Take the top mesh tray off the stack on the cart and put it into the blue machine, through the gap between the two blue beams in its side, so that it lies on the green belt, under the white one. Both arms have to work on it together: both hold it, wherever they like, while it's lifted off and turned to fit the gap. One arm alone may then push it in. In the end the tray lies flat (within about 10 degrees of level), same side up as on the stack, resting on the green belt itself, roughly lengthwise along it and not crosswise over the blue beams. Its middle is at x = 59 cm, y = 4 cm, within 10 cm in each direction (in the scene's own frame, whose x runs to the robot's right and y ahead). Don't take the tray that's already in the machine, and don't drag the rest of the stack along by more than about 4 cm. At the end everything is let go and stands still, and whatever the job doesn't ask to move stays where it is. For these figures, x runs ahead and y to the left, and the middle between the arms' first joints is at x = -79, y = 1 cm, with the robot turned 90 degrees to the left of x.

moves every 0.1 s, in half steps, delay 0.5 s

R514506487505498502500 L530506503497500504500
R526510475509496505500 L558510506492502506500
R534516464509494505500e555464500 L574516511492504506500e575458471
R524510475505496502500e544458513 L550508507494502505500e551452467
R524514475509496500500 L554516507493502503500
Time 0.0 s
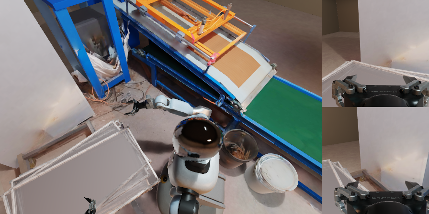C554 R427745422404528499499500600104e586753412 L385747262417529548550501586104e529753191

R528512471512494506500 L563512508492502506500
R536516463511494504500 L576518511490502507500e581464497
R524512475507496501500e532482489 L553510508494502505500e552468493
R523508474506496504500e531482490 L553514508493502503495
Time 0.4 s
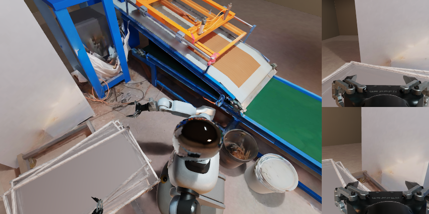C554 R432747417403525498496495600104e593750411 L396750263416527548551507586104e539749189

R530514470512496506500 L561514507491502509495
R536520463512494506500 L573520510493504508500
R525514473508496503500 L552516506495502503500
R525514473508496503490 L549516506493502503493
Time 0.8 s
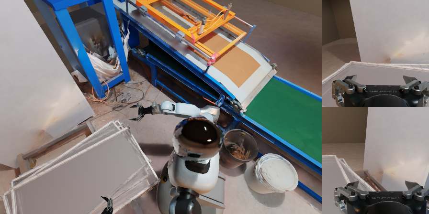C554 R437749411403523496493487599104e601746409 L408752265416526547552515584104e552743187

R530514466512494506490 L560514509489502510493
R537522461512492506492 L571526510488502508495
R526516470508494503500 L551520509495502503500
R525518473508494503493 L550522507495502503493
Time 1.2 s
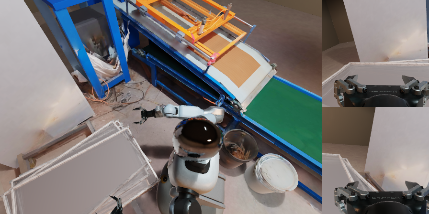C554 R442752406402519495491479597104e608743405 L419755266415525547552522582099e565736189

R532516465514494507493 L560522509489502510493
R538524460513494505495 L571532510489502510495
R526516470508494503500 L550522507494502505500
R524516471511494504492 L547528506493502503491
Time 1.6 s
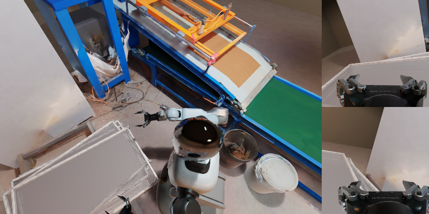C554 R448754400402516492488471595094e614740401 L430758267415523547552531580093e576729193

R532520465517492508492 L556530507486502509492
R538528460514492507494 L568542508486502509494
R526522476508496503500 L546530505492502506500
R526522475511496504492 L544534504491500504490
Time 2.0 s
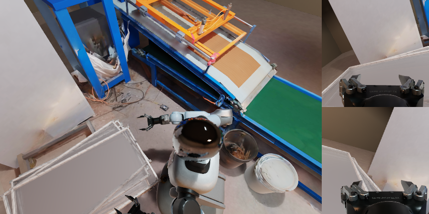C554 R454757394401512489485461591087e619736396 L441762269414520547551541576086e586721197

R532524465520492508492 L553536508485502511491
R538534458520490508494 L564546509484502512494
R523524478511496504500 L539534504491502504500
R523524478511496504491 L537536504491502504490
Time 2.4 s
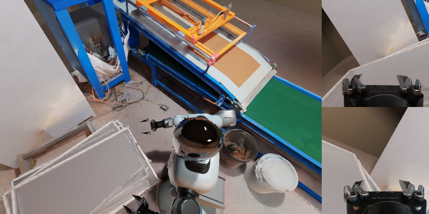C554 R460760387401509485483451586080e623734392 L452767271414518547549551570078e593715203

R531526463520490510491 L547540511483504515490
R532532465519492507493 L547548506484502512493e502500504
R528534467520492508490 L543550506484502512489e490508487
R531534459526488512491 L547554515479506517491
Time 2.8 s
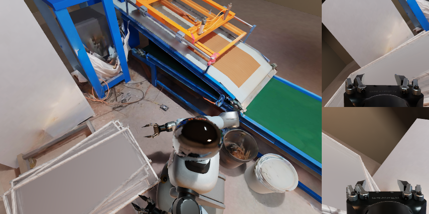C554 R466764380402505481482440578072e625733387 L462773273413515547546562564069e598712209

R523530474517492508494e499496507 L533544509485502511494
R518528476517492508500e495494522 L525544506484502512500e487524491
R526538461529486510500 L527550511476506520500e480534485
R523544460531486514500 L528562518475508521500
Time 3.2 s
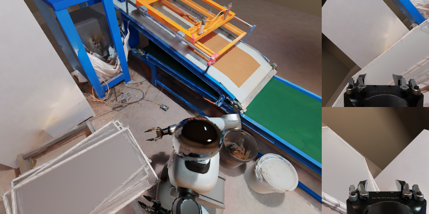C554 R471769372403501474482427565061e627733383 L470780275413511548539575554057e599713212

R518540467529486515500e484508532 L520562515475506521500
R511540473528486513500e475502560 L512558512475504521500
R510542471530486512500 L507554510476504520500e473548489
R505526482517492508500 L503534505485502511500e472530478
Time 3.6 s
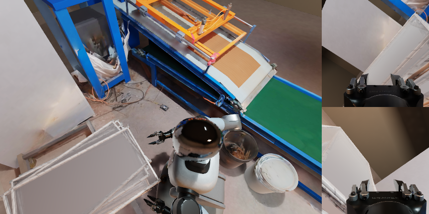C554 R477775364406499466483415549056e626734384 L477789277414507550530586540051e598718212

R500522491514494507500e478498546 L500528509487504510500
R498522487520492508500e472498558 L498526510484504514500
R499526485520490508500 L494528507484504512500
R500516491512494506500 L497518504490502507500
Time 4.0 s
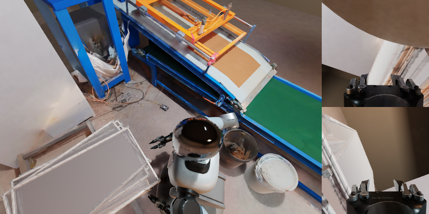C554 R480782358410498456489404527056e623735389 L480800280415503552517596522051e596726213

R498514496511496504500 L495512504494502507500e484516490
R497514495511494504500e483502526 L496512506493502508500e481516487
R496514495512494506500e481504529 L494514507491502509500
R496516495512494506500 L496514506491502509500
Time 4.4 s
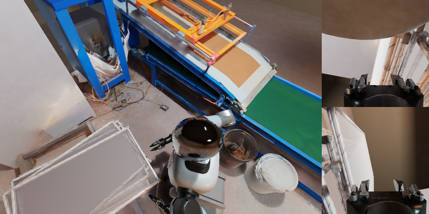C554 R479786355413498451494401514056e620736395 L480805281416502555509599511051e592732211

R496516495511494504500 L494514505490502507500
R496512497509496505500 L495512503492502506500
R497504499 L496506502
hold
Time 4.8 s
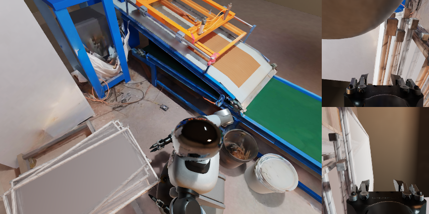C554 R479789354415499448497400506056e617738398 L479807282417500556504600505051e589735210

hold
hold
L485500510
L467500520
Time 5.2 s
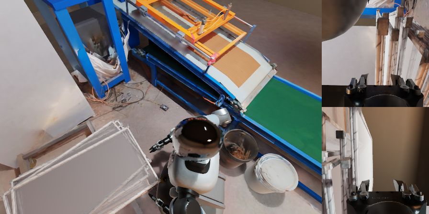C554 R478791353416500445500400501056e615739400 L478809283418500557499600500051e588738211

L449494533
L442492541
L444492540e470538501
L444492540e464538499
L441494543
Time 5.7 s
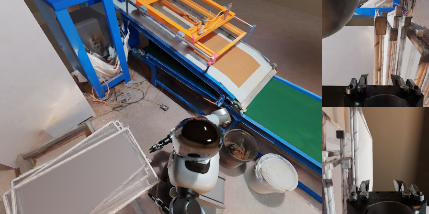C554 R478791353416499445500400501056e615739400 L475810284418500557500600499051e586740211

L442492541
L458492529503500501486
L474494519503500501486e479518497
L489496510500500500460e485508492
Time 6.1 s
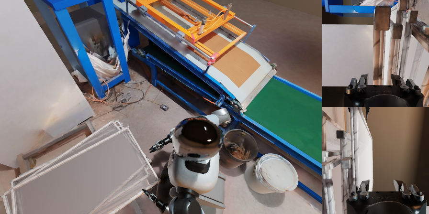C554 R478791353416499445500400501056e615739400 L464810292418501557500600499051e582747213

L497500504500500500460
L501498502500500500472
L500502500500500500475
L500502500500500500475
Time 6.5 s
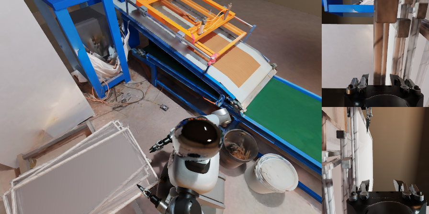C554 R478791353416500445500400501056e615739400 L455809298417499556499600500040e577753215

L500502500499500498475
L500482500505500506490
L502460499509500514490
L501426502513500518490
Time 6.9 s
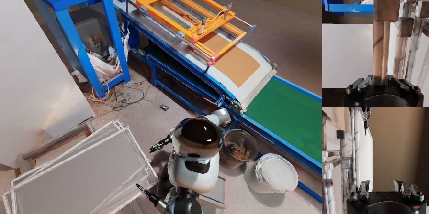C554 R478791353416500445500400501056e615739400 L455809298418499557499600500025e576753214

L499438503510500513490
L498466501505500506490e495496489
L497484499e492498488
L499486503
L498484505
L497484504
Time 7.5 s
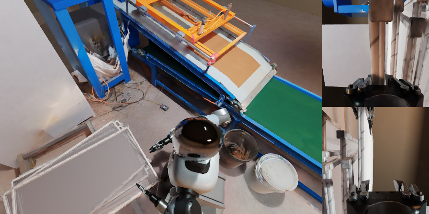C554 R478791353416500445500400501056e615739400 L455801298418490556491599505024e576753214

L497486504
L498492501
L498494501
L497496499
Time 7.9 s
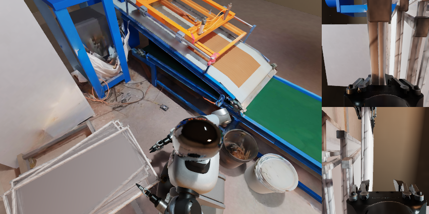C554 R478791353416500445500400501056e615739400 L455800298418490556491599505024e575753213

hold
hold
hold
L489476490503500505490
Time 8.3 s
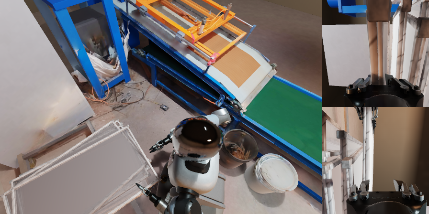C554 R478791353416500445500400501056e615739400 L455799298418489556491599506024e575753213

L479450479505502511490
L476432478506502513490
L484422485507502514490
L494450492506502508490
L496472495503500505474
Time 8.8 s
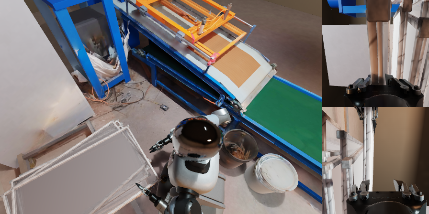C554 R478791353416500445500400501056e615739400 L455798298418487556490599507024e575752212

L499490498499500503473
L499490498499500503473
L499492498499500503473
L499492498
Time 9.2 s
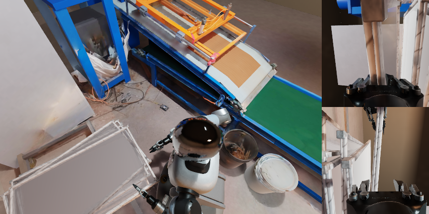C554 R478791353416500445500400501056e615739400 L452787295420480557484598512027e574751209

L499492498
L499494498
hold
hold
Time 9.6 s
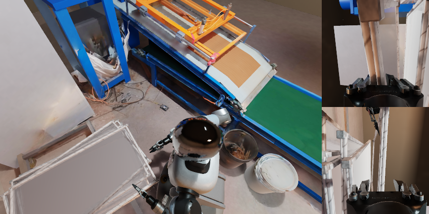C554 R478791353416500445500400501056e615739400 L451786295420480557483598511028e574751209

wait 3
R483494484
R468488469500502500500
R459478460
R457476461498502501500
R448482460
R441488459
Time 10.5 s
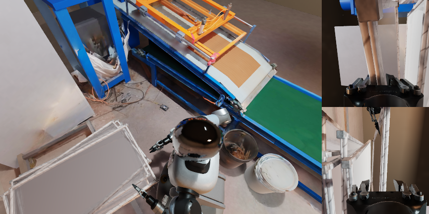C554 R477792352416500445499400500056e614741399 L451785295421479557483598511028e574751208

R437492461
R437494461
R439498460e453546489
R443498463e454542491
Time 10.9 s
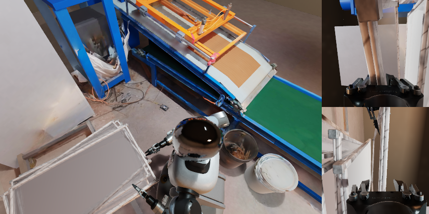C554 R468789345415501447499400500056e611747395 L451785295421479557483598511028e574751208

R465498477
R479498488500500500486
R481502489502500499486
R488500493500500500460
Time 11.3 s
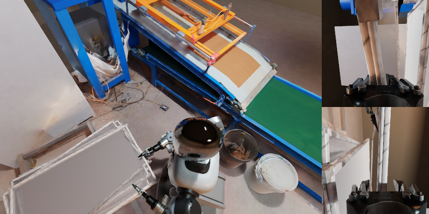C554 R455788336415500447500400501056e604757391 L451785295421479557483598511028e574751208

R496500497500500500460
R500502500500500500466
R500500500500500500485
R500502500500500500485
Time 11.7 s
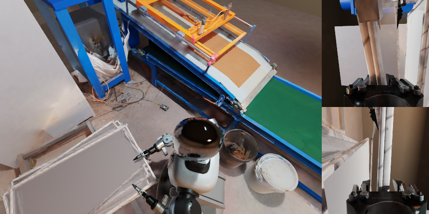C554 R449788333415500447500400500045e599761390 L451785295421479557483598511028e574751208

R500502500500500500485
R498490501496500506490 L498494501503500501490
R495476503493500512490 L495484503
R494466505489500519490 L491476504
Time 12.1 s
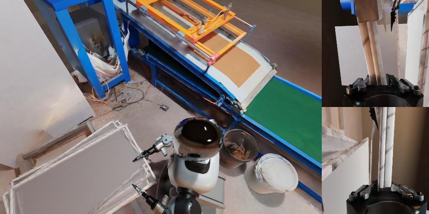C554 R449788332415499447500400501015e598762389 L451785295421479557482598511028e574751208

R492456506484500523490 L491468504502500504490
R492454502484500523483 L491468500504500505490
R492458502487500519481 L491472500
R495468503491500513481 L495484503503500501473
R499478503494500507481 L498496501501500502474
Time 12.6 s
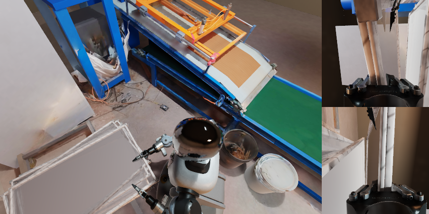C554 R448785333416491447507400505017e596764388 L451783295421479557482598512029e574751208

R501484502 L500504500500500500475
R501484502 L500504500502500499475
R499482503
R499482503
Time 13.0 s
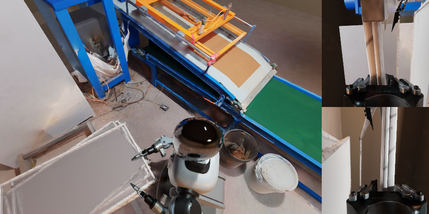C554 R447780333417478448518402512020e594766387 L449778295421475556479597513026e574751208

R501484502
R500486500
R500488500 L500504500
R500490500 L500506500
R500490500 L500506500
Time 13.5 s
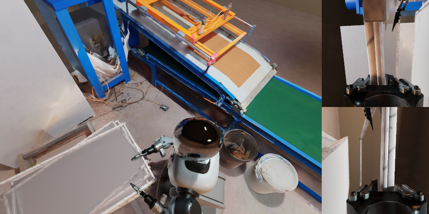C554 R447780333418478448519402512019e593766387 L449778295421475556479597514026e573751208

R500490500 L500506500
R500492500 L500506500
R500492500 L500506500
R500494500 L500506500
R500494500 L500506500
R508494512498506501490 L501504511497506499490
R516492525498512501490 L500502524497512499490
R523492535500516500490 L502498537498516501490
R528492540501518502490 L504496540498518501490
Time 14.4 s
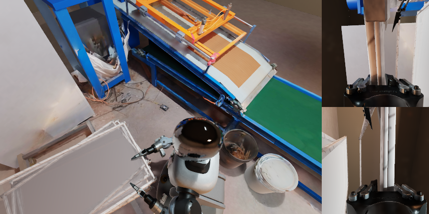C554 R447779333418477448519403513020e594765386 L449777295421474556479597515025e573751208

R537492549501522502490 L509496551498522501490
R544492555500524500490 L512496558498526501490
R528494535500516500490 L506498537498516501490
R529496533500514500490 L511498537498516501490
R539494546501520502490e539466495 L518500551498520501490
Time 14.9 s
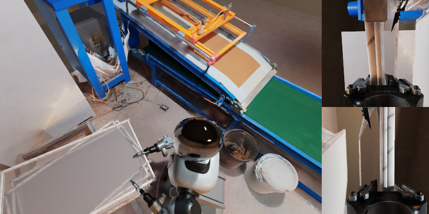C554 R451778340413476457521403511020e601762384 L449777302427475564481597516025e569753206

R545494552501524502490 L519498559498524501490
R546494551502522499490 L522498560498524501490e455514488
R549494552502522499490 L526500563497524499490e454514491
R550492554502522499490 L526498565498524501490
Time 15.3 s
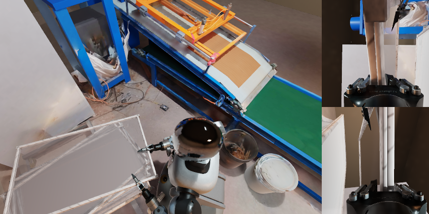C554 R458777348408476469522403509021e610756381 L451776311437475573483597519025e562756204

R530494530503512501490 L516500539498514501490
R530496530503512501490 L518500538498514501490
R544496541502518499490 L527500552498518501490
R553494552500522500490 L531498565498522501490
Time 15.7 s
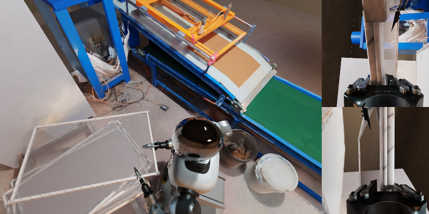C554 R468776359404476485524403506021e618749378 L455774323450475583486597521025e555759204

R530496530502512499490e517476494 L519500540498512501490
R532496529503512501490e514476498 L521500539498512501490
R545494539503518501490 L529502553498518501490
R554496549502522499490 L535500565498522501490e455522517
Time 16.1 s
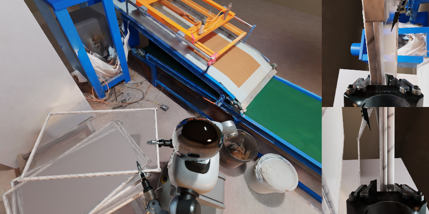C554 R477774367403475496524403503022e624743375 L459773333460475588489597522025e549762205

R532500529502512499490 L522504538498514501490e468510506
R533498528504512498490 L525502539498514501490
R545496539504516498490 L534500553498520501490
R556494549502522499490 L539498568498522501490
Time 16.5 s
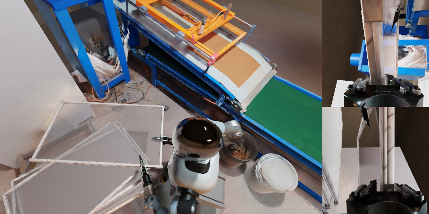C554 R485773375404475508525403500023e628736371 L463772343470475592491597524026e544765208

R533496528502512499490e509478505 L523500540498512501490
R533496527504512498490e507478510 L525502539498512501490e459508506
R543496535504516498490 L533502551498518501490e443510511
R556496544503520501490 L542500564498524501490
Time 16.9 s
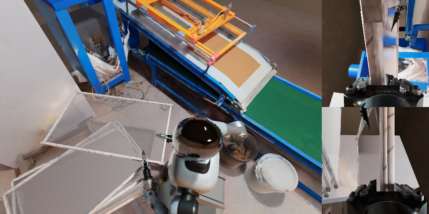C554 R494773382405475519525403498023e632731367 L469772353481475595494597524026e538769211

R533498527503510501490 L527502538498514501490
R533500524504510498490e505482506 L526504536498514501490
R545500534504516498490e508476503 L535504550498518501490e442508523
R556500540503520496490 L540500565498520501490e429508532
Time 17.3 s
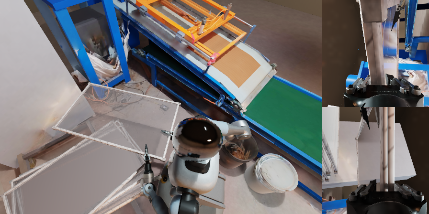C554 R502771389408475530524403495024e634725365 L474770363492475597496597524026e531772216

R533504522503512496490 L526504536497514504490
R533502522503512496490 L526504536499514503490
R542498529504516498490e506484493 L535500550498518501490
R557496537504520498490e506480490 L542498564498522501490e428502545
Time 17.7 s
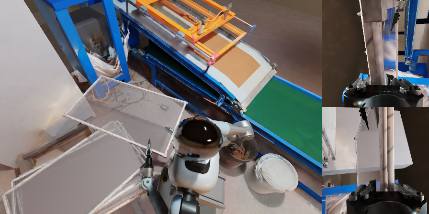C554 R511770396412474540525403493025e636721362 L480769373503475597499597525026e522775221

R531502519503510496490 L523502535498514501490e431492517
R530504517503512496490 L525504535499514503490
R542502524504518498490 L534502548499520503490
R555498532504522498490e502488481 L543498562499524503490e425490562
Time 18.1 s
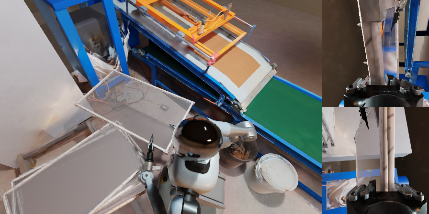C554 R519769402418474551524403490026e637718359 L486768383515476596501597524027e512776227

R551498529503522496490e503488488 L541498563499524503490e413480563
R548500526503522496490 L540500561499526503490
R541500521503520496490 L533502551499524503490
R535498517503518496490 L529500546501522502490e438472565
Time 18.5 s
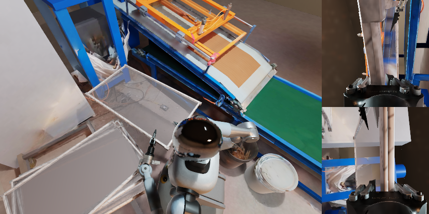C554 R528768408425474561523404487027e638715355 L493768392527476593504597524027e500775236

R530498512504518498490 L524498542501520502490e432464561
R522498509504514498490e498502490 L520498533499516503490
R514500507503510496490e499502498 L514502524499512503490
R511500504503508496490 L510504522500512500490e457468540
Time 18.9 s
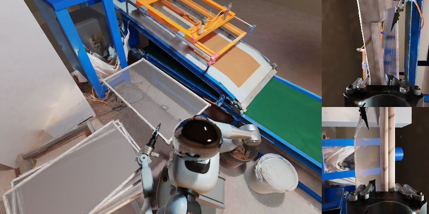C554 R538767413437474573520404483027e638714350 L501766404543476587507597523027e487772250

R512500503503508496490 L509502520500510500490e450460539
R504502500 L505502511499506503490
R497504499495500494490 L498510505495502498490
R496506500490498489490 L495516503488500493490e476480500
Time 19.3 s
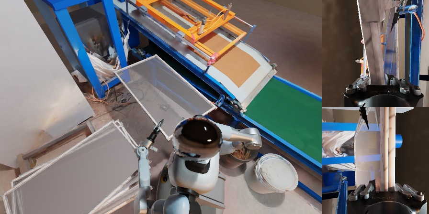C554 R543766416446473580518404480027e637714345 L506765412553476581509597522027e478767261

R497508499491498491490 L498518501488500494490e469472499
R495506498491496491490 L497514499492500497490
R493506499490496489490e509468524 L496516500488500494490
R495508498490496489490e508470525 L496518497488500494490e477480498
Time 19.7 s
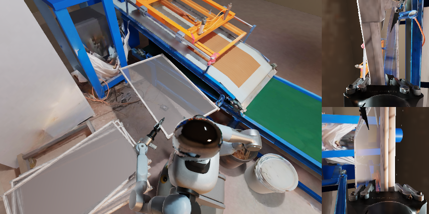C554 R545766417450474583517404480027e637713343 L507765414557476579511597521027e472762267

R495506498493496490490 L496514497491498495490e471474498
R496510497495496494490 L498514496
R498510496497498495476 L500512496
R498510496500498496477 L498512496
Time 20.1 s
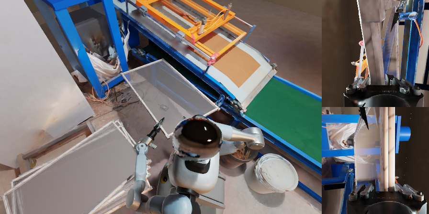C554 R545767418449483585512401488027e638708344 L507768415556480580516598513027e468759267

R498510496500496496477 L498512496
R498508496 L498510496
R497508499 L499508498
R499504498
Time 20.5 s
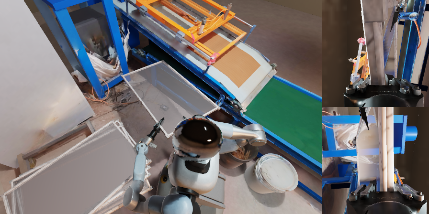C554 R545766418449487585510401491024e639705347 L507768415555481581519598510025e465756267

hold
hold
L500508500490502507527
L501516502480502514527
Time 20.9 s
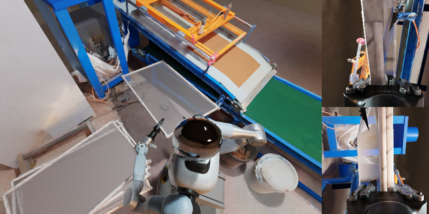C554 R545767417448488585509401492022e639705347 L507769415555482581518598509025e465756267

L498510492479504517539
L508504483481508516523e454448491
L491500462489506510512e458452476
L478494444498504505500
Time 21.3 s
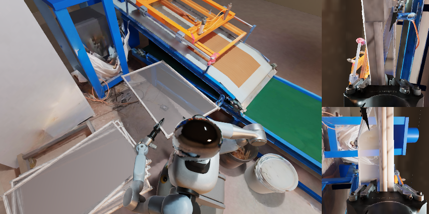C554 R545768417447489584508401492022e639705347 L507771415555486582517598505027e463755266

L479498450
R494504512502500499490 L481492451
R491508524 L478488444e478468459
R489512532503502496490 L466492438e477460456
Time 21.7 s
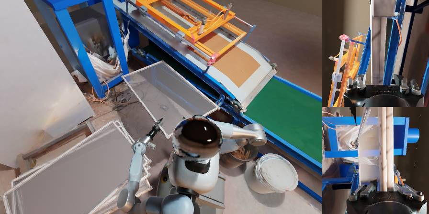C554 R545768417447489584508401492022e639705347 L503774412557503582507599492066e458748262

R495508522 L489494463
R494508529 L489492463499500503500
R490514545 L483488450497498504500
R488514545 L473490448496494506500e482454449
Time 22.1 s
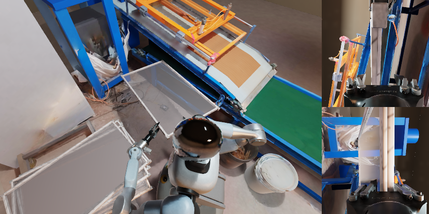C554 R544768419447488584508401491021e639706348 L495774401556503583506599492066e454744253

R486516551501502502490 L480476452496494506500e480446449
R486522564 L481470447495496509500
R487520561503502501490 L480472454495496509500
R492522562 L486464460496496506500
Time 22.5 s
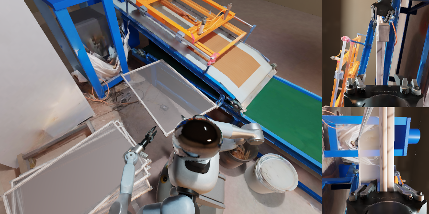C554 R542770425447488584507401490021e639710351 L489774392555505584504599491066e451737244

R492522568503504501490 L486454462496494506500
R492522572504504500490 L483450464497492508500
R497522572505504502490e483542539 L492446473499494507500
R500522575505502502490 L497446479498496505500e499454470
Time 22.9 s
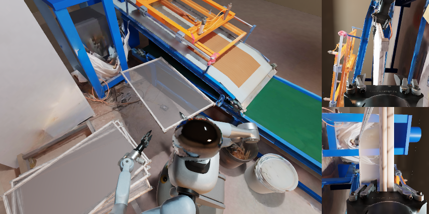C554 R538773435448487584508401489020e637717356 L481770382548512587499599487066e449728232

R502518574505502502490 L498448481498498505500e500454471
R508516574507504501490 L501458484496498506500
R514516575508504503490 L506464488
R516516576508504503490 L507462492500500504500
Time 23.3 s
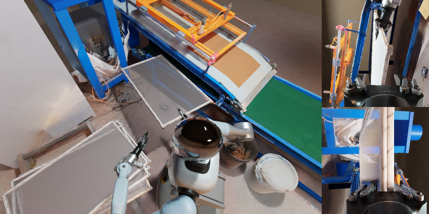C554 R536778448449485584509401488020e635725362 L475762375541517589495599484066e450720222

R524512575508506503490 L507476497
R533508575508506503490 L513488498
R539506572507506501490 L513496498
R546502569504504500490 L513496498
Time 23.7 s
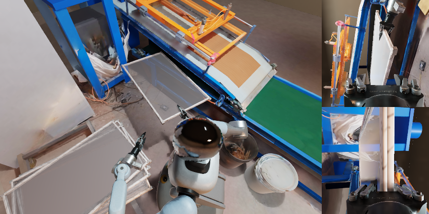C554 R537783462449481584511402485021e631731369 L473754372537520591493598481066e450714217

R551500566504504503490 L513496500
R552498564504506500490 L512498501
R560498560504508500490 L509498500
R565494558503506501490 L506498499
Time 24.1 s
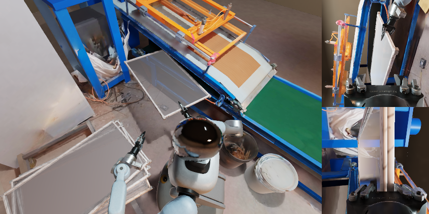C554 R542787475451478584512402482022e628736374 L472751372536521591491598481066e450712216

R566494555503506501490 L504498500
R570494551504506498490
R576494548502506499490
R576494548502506499490
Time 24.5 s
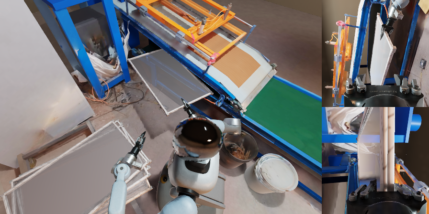C554 R550788485452477585512403481023e627736378 L473751372537521591491598481066e450712216

R577496545501506497490
R582496543499508498490
R581496541499508498490
R578498538499508498490
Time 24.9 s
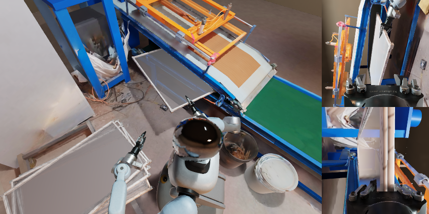C554 R562788493452477585513403481023e626735381 L473751372537521591491598481066e450712216

R572498535499508498490e496504502
R565498529500508500490e497506499
R547498520500508500490
R540498519500506500490
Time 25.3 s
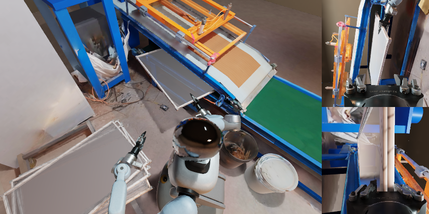C554 R574789500452478585512402482021e627734383 L473751372537521590491598481066e450712216

R540494519
R541494521502506499490 Le497490504
R537494518503506501490 Le497490504
R533494518501506502490
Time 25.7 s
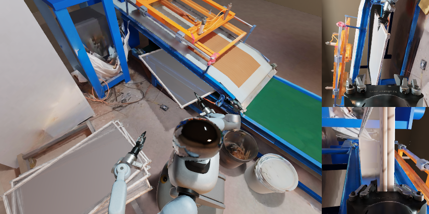C554 R582789503453480586510402483020e626734384 L473751372537521590491598481066e450711216

R524500513495506498490
R518506514488506494490e513482490
R514510511485506492490e515476490
R512508507488504494484
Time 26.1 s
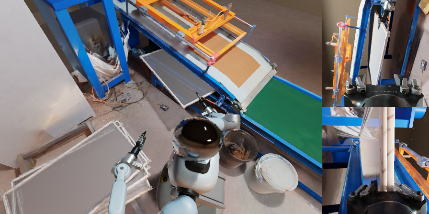C554 R587790505453480586510402483019e627733384 L473751372537521590491598481066e450711216

R512504506495504498486
R512506506497504499486
R512508506497504499486
R513508505
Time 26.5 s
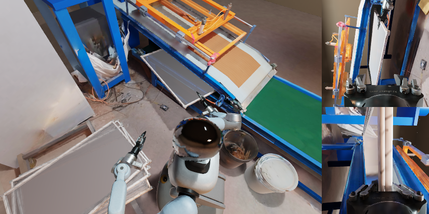C554 R588791506453488587506401489015e628731384 L473751372537521590491598481066e450710216

R513508505
R511506504
R510504502
R508504503
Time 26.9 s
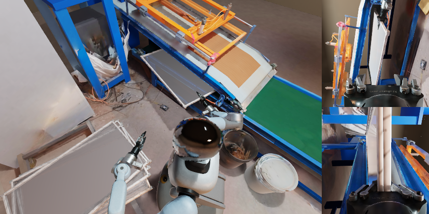C554 R588790506453489588506401490014e629729383 L473751372537521590491598481066e450710216

R505502502
R504502500
hold
hold
R502510499491500495527
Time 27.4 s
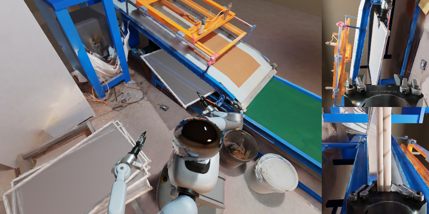C554 R589791507454490588506401491014e629729383 L473751372537521590491598481066e450710216

R500518500482500491527
R497512493488498493540
R493510486494496496526
R508512461495496498515
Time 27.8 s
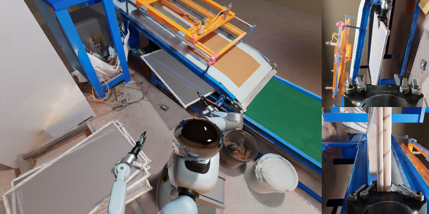C554 R589791507454490588505401491015e629728383 L473751372537521590491598481066e450710216

R523512436497498499505
R525512431
R521510432
R521506432
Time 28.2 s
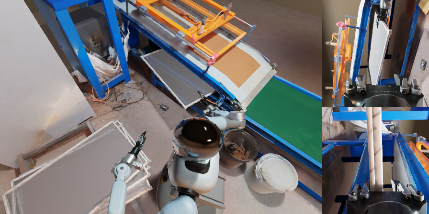C554 R591793507455498589501400499055e631724382 L473751372537521590491598481066e450710216

R526508428
R514508449
R496470449496500506490
R481428441497504512490
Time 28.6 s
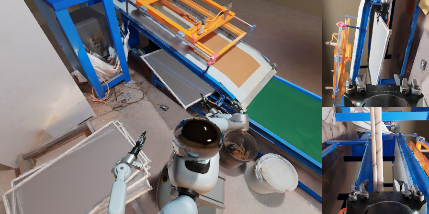C554 R597793496456498590501400499060e634721376 L473751372537521590491598481066e450710216

R465418444496510524477
R445424459496512533482
R423436477497514535472e505476478
R419442488497516535481e503490496
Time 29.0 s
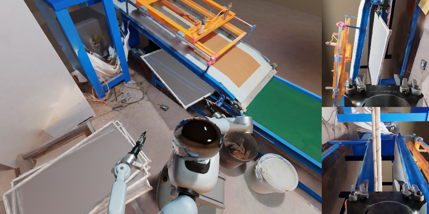C554 R601791485456498590502400499057e637716367 L473751372537521590491598481066e450710216

R407458495498510532476
R413470504498510529484
R429480509498508523491
R428482512498508523494e492536530
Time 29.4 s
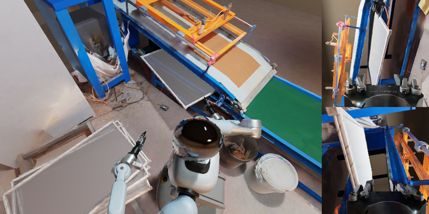C554 R597775478470493595521402500031e639709358 L473751372537521590491598481066e450710216

R427488519498510523500e488546539
R412488520500506524500
R420492522500508524500
R422498526498510523500
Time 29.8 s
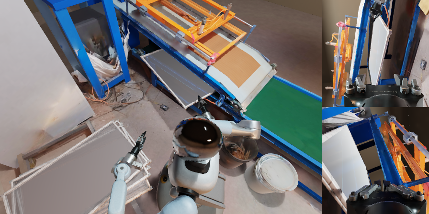C554 R582769479481490598540408498003e638713359 L473751372537521590491598481066e450710216

R421498529498510523500
R445496515501504515500e473550528
R446498517501504515500e467550529
R440508526500508518500
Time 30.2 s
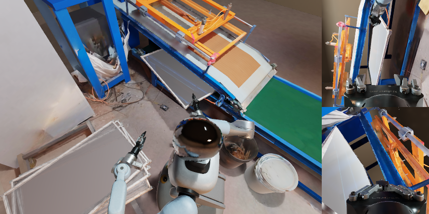C554 R570767484492488599554416495000e635724364 L473751372537521590491598481066e450710216

R423504534500508522500
R450504521500504513500
R452504520501506515500
R445514528500510518500
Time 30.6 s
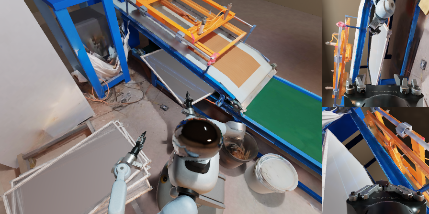C554 R560767489500490599563423492000e627738370 L473751372537521590491598481066e450710216

R428512534500510522500
R453508522500506513500
R454510524500504513500
R447518532500508518500
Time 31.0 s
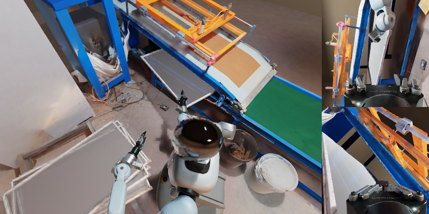C554 R550769495508491599571431488000e616751375 L473751372537521590491598481066e450710216

R432516539501510521500
R454510524500506513500
R457514525500508513500e423536506
R449520533500510518500e397540507
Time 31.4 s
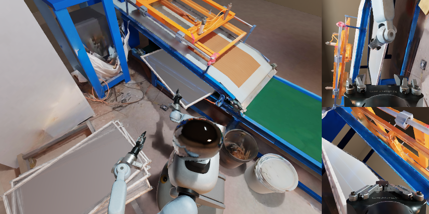C554 R540771501516493599578440484000e602762379 L473751372537521590491598481066e450710216

R437526539500512522500
R444526540500514522500
R441530539499514525500
R447528534498510523500
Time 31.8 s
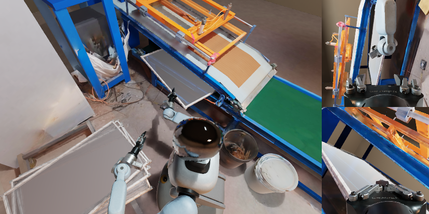C554 R531774507523496597583449478000e586770384 L473751372537521590491598481066e450710216

R449532533498512523500
R451538537499514525500e383494514
R461530530498510519500e404494508
R467534529497514521500
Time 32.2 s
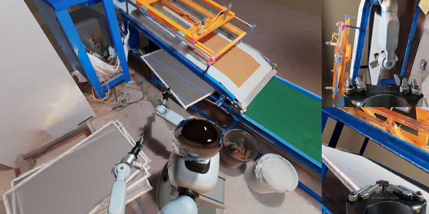C554 R520780516533502594588465470000e565775387 L473751372537521590491598481066e450710216

R463538535498518529500
R461542539498518532500
R472542535498518529500
R485524520499512516500
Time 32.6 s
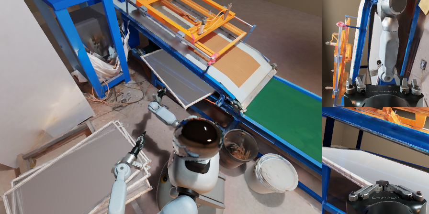C554 R511787522540510591590479462000e544774391 L473751372537521590491598481066e450710216

R493522514
R500526518
R500526518
R498518514e483488506
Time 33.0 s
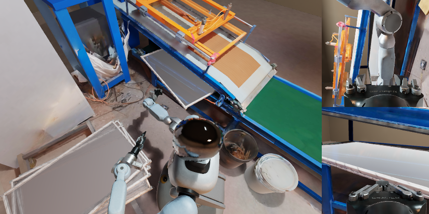C554 R506796529549521585587499450000e528769396 L473751372537521590491598481066e450710216

R497512512e484490503
R497512508
R495508509501498502500
R496504511
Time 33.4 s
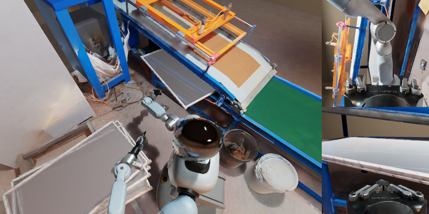C554 R506801532550523583586500448000e522764400 L473751372537521590491598481066e450710216

R498502510
R498504510
R497500508
R495494504
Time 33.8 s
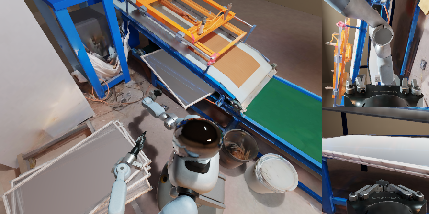C554 R506805534550524583586500449000e520763401 L473751372537521590491598481066e450710216

R493492503
R493490503
R493490503
R494490505
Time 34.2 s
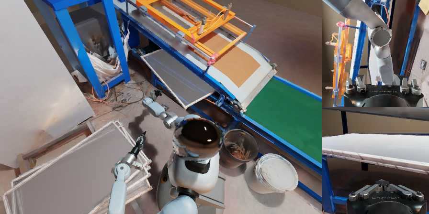C554 R506807535550524583586500449000e519761403 L473751372537521590491598481066e450710216

R495492504
R497494504
R498498501
hold
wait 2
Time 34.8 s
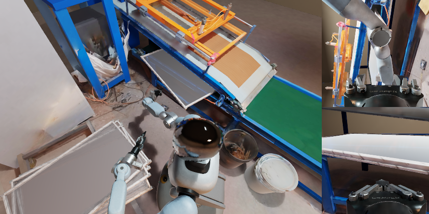C554 R506806535549523584586501449000e519761403 L473751372537521590491598481066e450710216

R524500513
R548500526
R564500532
R559500532
R535486519
R517470508
R525464515
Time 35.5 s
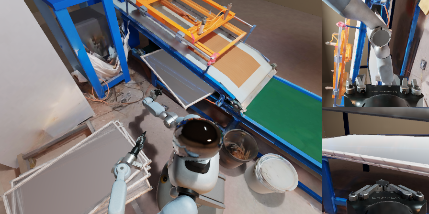C554 R509806538549523584586501450000e521761404 L473751372537521590491598481066e450710216

R546464527503498501500
R565464535
R570460540504496500500
R556466533
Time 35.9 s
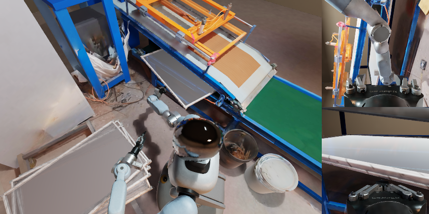C554 R517804542549524584586500450000e527763405 L473751372537521590491598481066e450710216

R559468532504498500500
R556472533504496500500
R557470533
R536476520
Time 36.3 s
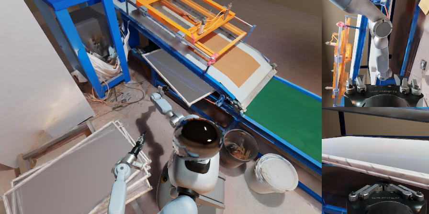C554 R526801548546525585588500452000e534765406 L473751372537521590491598481066e450710216

R526480517502498499500
R526484517
R533480518
R526480518503500501500
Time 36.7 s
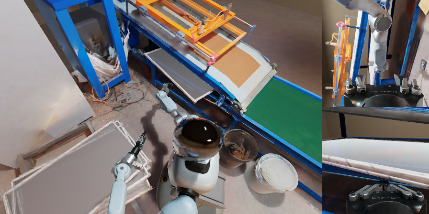C554 R537797553544524586589500454000e541765407 L473751372537521590491598481066e450710216

R522484514
R521486512
R519484511503498501500
R519484511
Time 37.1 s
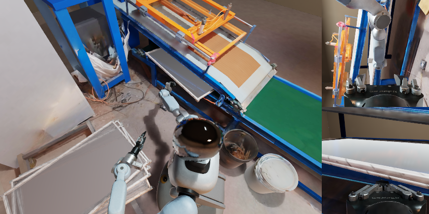C554 R541796556544524587589500455000e544765408 L473751372537521590491598481066e450710216

R520484510
R513482509
R510484506
R505488506
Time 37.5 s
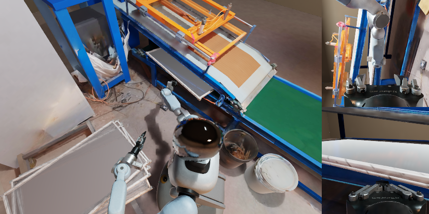C554 R544796558542524587590500457000e546765409 L473751372537521590491598481066e450710216

R504486505
R504486505
R502488504
R504494503
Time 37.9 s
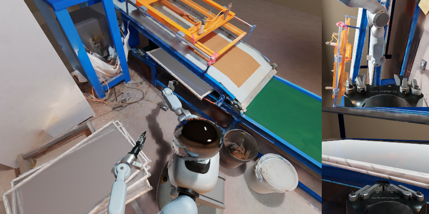C554 R546796558542524587590500457000e548765409 L473751372537521590491598481066e450710216

R503496501
hold
hold
hold
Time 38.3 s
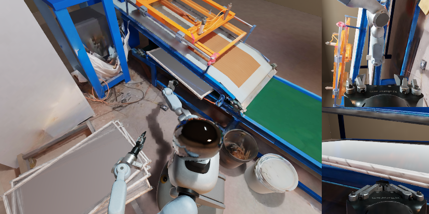C554 R547794559542524588590500457000e548765409 L473751372537521590491598481066e450710216

hold
R525500515500496500500
R551500529498494501500
R548498522
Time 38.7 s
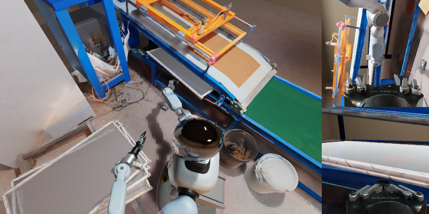C554 R547794559542523588590501457000e549764410 L473751372537521590491598481066e450710216

R543502521496498500500
R546512527494494501500
R560504529496496500500
R560504529496496502500
R560510529495494503500
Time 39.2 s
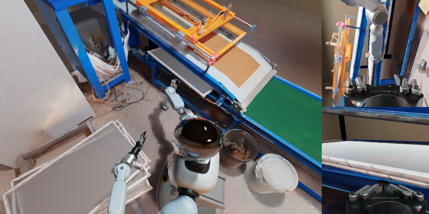C554 R554792563540523589591501458000e553763411 L473751372537521590491598481066e450710216

R559508525496496500500
R557506526496496500500
R552510526496496502500
R553508523496498502500
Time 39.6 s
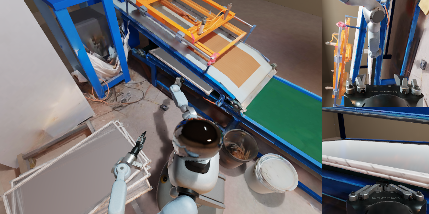C554 R563793569536526590593501463000e558760415 L473751372537521590491598481066e450710216

R538508515
R532510511496498500500
R525512510
R524510509
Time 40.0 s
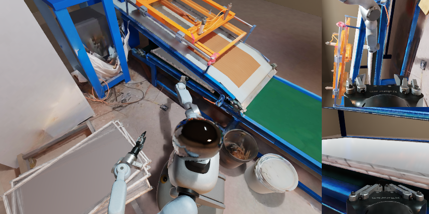C554 R574793575532528590594501466000e563756418 L473751372537521590491598481066e450710216

R519510507498498501500
R514508507
R516506506
R514506507
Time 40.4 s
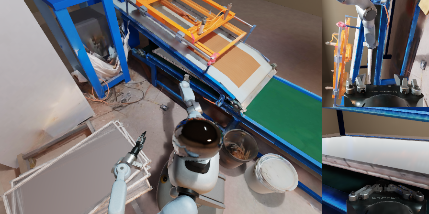C554 R580794578531530590595500468000e565752422 L473751372537521590491598481066e450710216

R512508506499498503500
R506506504
R507504501
R503504501
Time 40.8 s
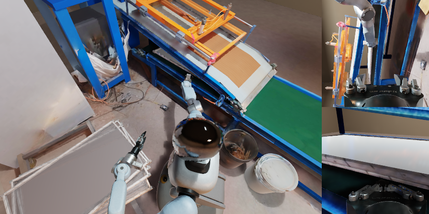C554 R584794580530530591595500469000e566750424 L473751372537521590491598481066e450710216

hold
hold
hold
R484506485
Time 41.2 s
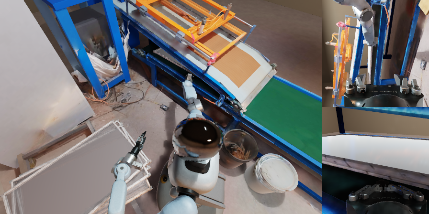C554 R585795581529531591595500470000e567748425 L473751372537521590491598481066e450710216

R470510470
R456510454
R450500451
R451492457
R452496454500500500514
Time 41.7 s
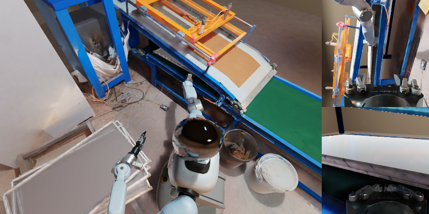C554 R585795580529531591595501469000e567750423 L473751372537521590491598481066e450710216

R452504445497500499513
R449506444498498501511
R447500445498498501536
R449500444497500499534
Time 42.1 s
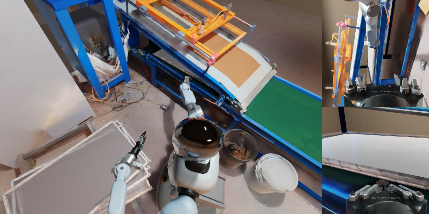C554 R575795572529530591595501470000e568759414 L473751372537521590491598481066e450710216

R448496447497500499524
R447496445498500501524
R447492445498498501518
R450496451498498501512
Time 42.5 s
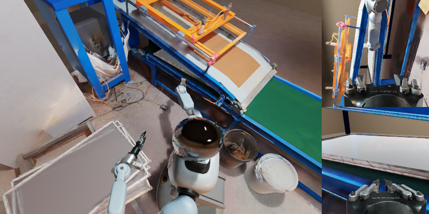C554 R566793561529530591595501469021e567766406 L473751372537521590491598481066e450710216

R469498468
R476502472
R477502471
R474504473
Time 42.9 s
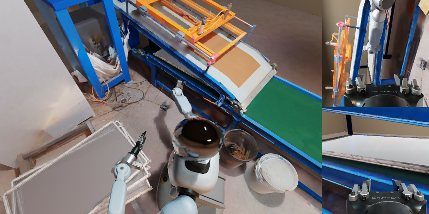C554 R556790551529531591595501469059e566770399 L473751372537521590491598481066e450710216

R480506476
R484506481
R487508482
R488510484
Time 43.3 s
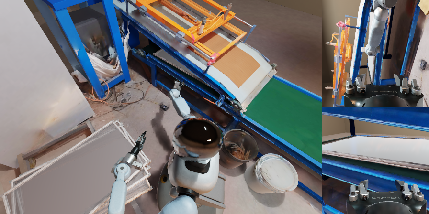C554 R550787546529530591595501469061e564773394 L473751372537521590491598481066e450710216

R488512484
R488510484
R490510485
R494512487
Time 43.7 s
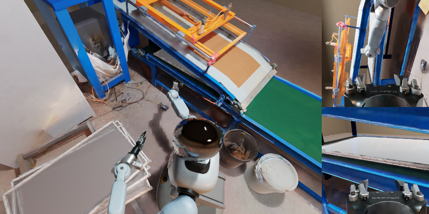C554 R547785543529530591595502470061e563774392 L473751372537521590491598481066e450710216

R496516491
R499516494
R499516494
R499516494
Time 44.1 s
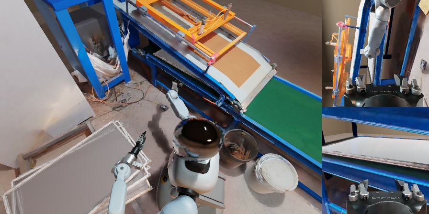C554 R545784541529530591595502470061e563774391 L473751372537521590491598481066e450710216

R499516494
R500512496
R501508497
R501506497
R500504500
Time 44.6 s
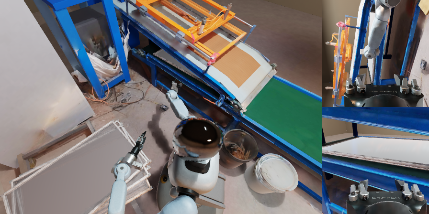C554 R545785541528530591595502470061e562775391 L473751372537521590491598481066e450710216

hold
hold
hold
hold
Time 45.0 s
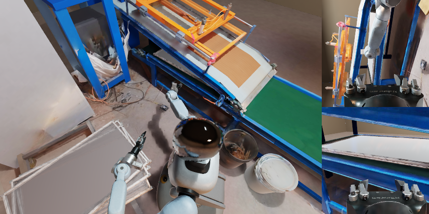C554 R545786540529531591595501470061e562775391 L473751372537521590491598481066e450710216

hold
hold
hold
hold
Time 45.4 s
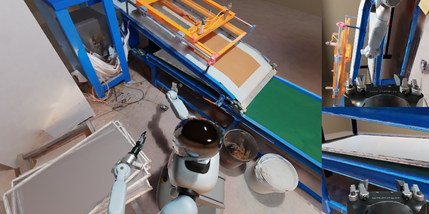C554 R545787540529531591595501470061e562775391 L473751372537521590491598481066e450710216

hold
hold
hold
hold
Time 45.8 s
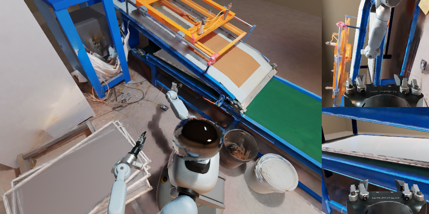C554 R545786540529531591595501470061e562775391 L473751372537521590491598481066e450710216

hold
hold
hold
hold
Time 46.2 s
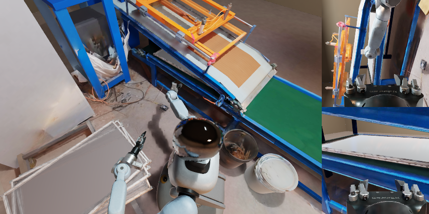C554 R545786540529531591595501470061e562775391 L473751372537521590491598481066e450710216

done
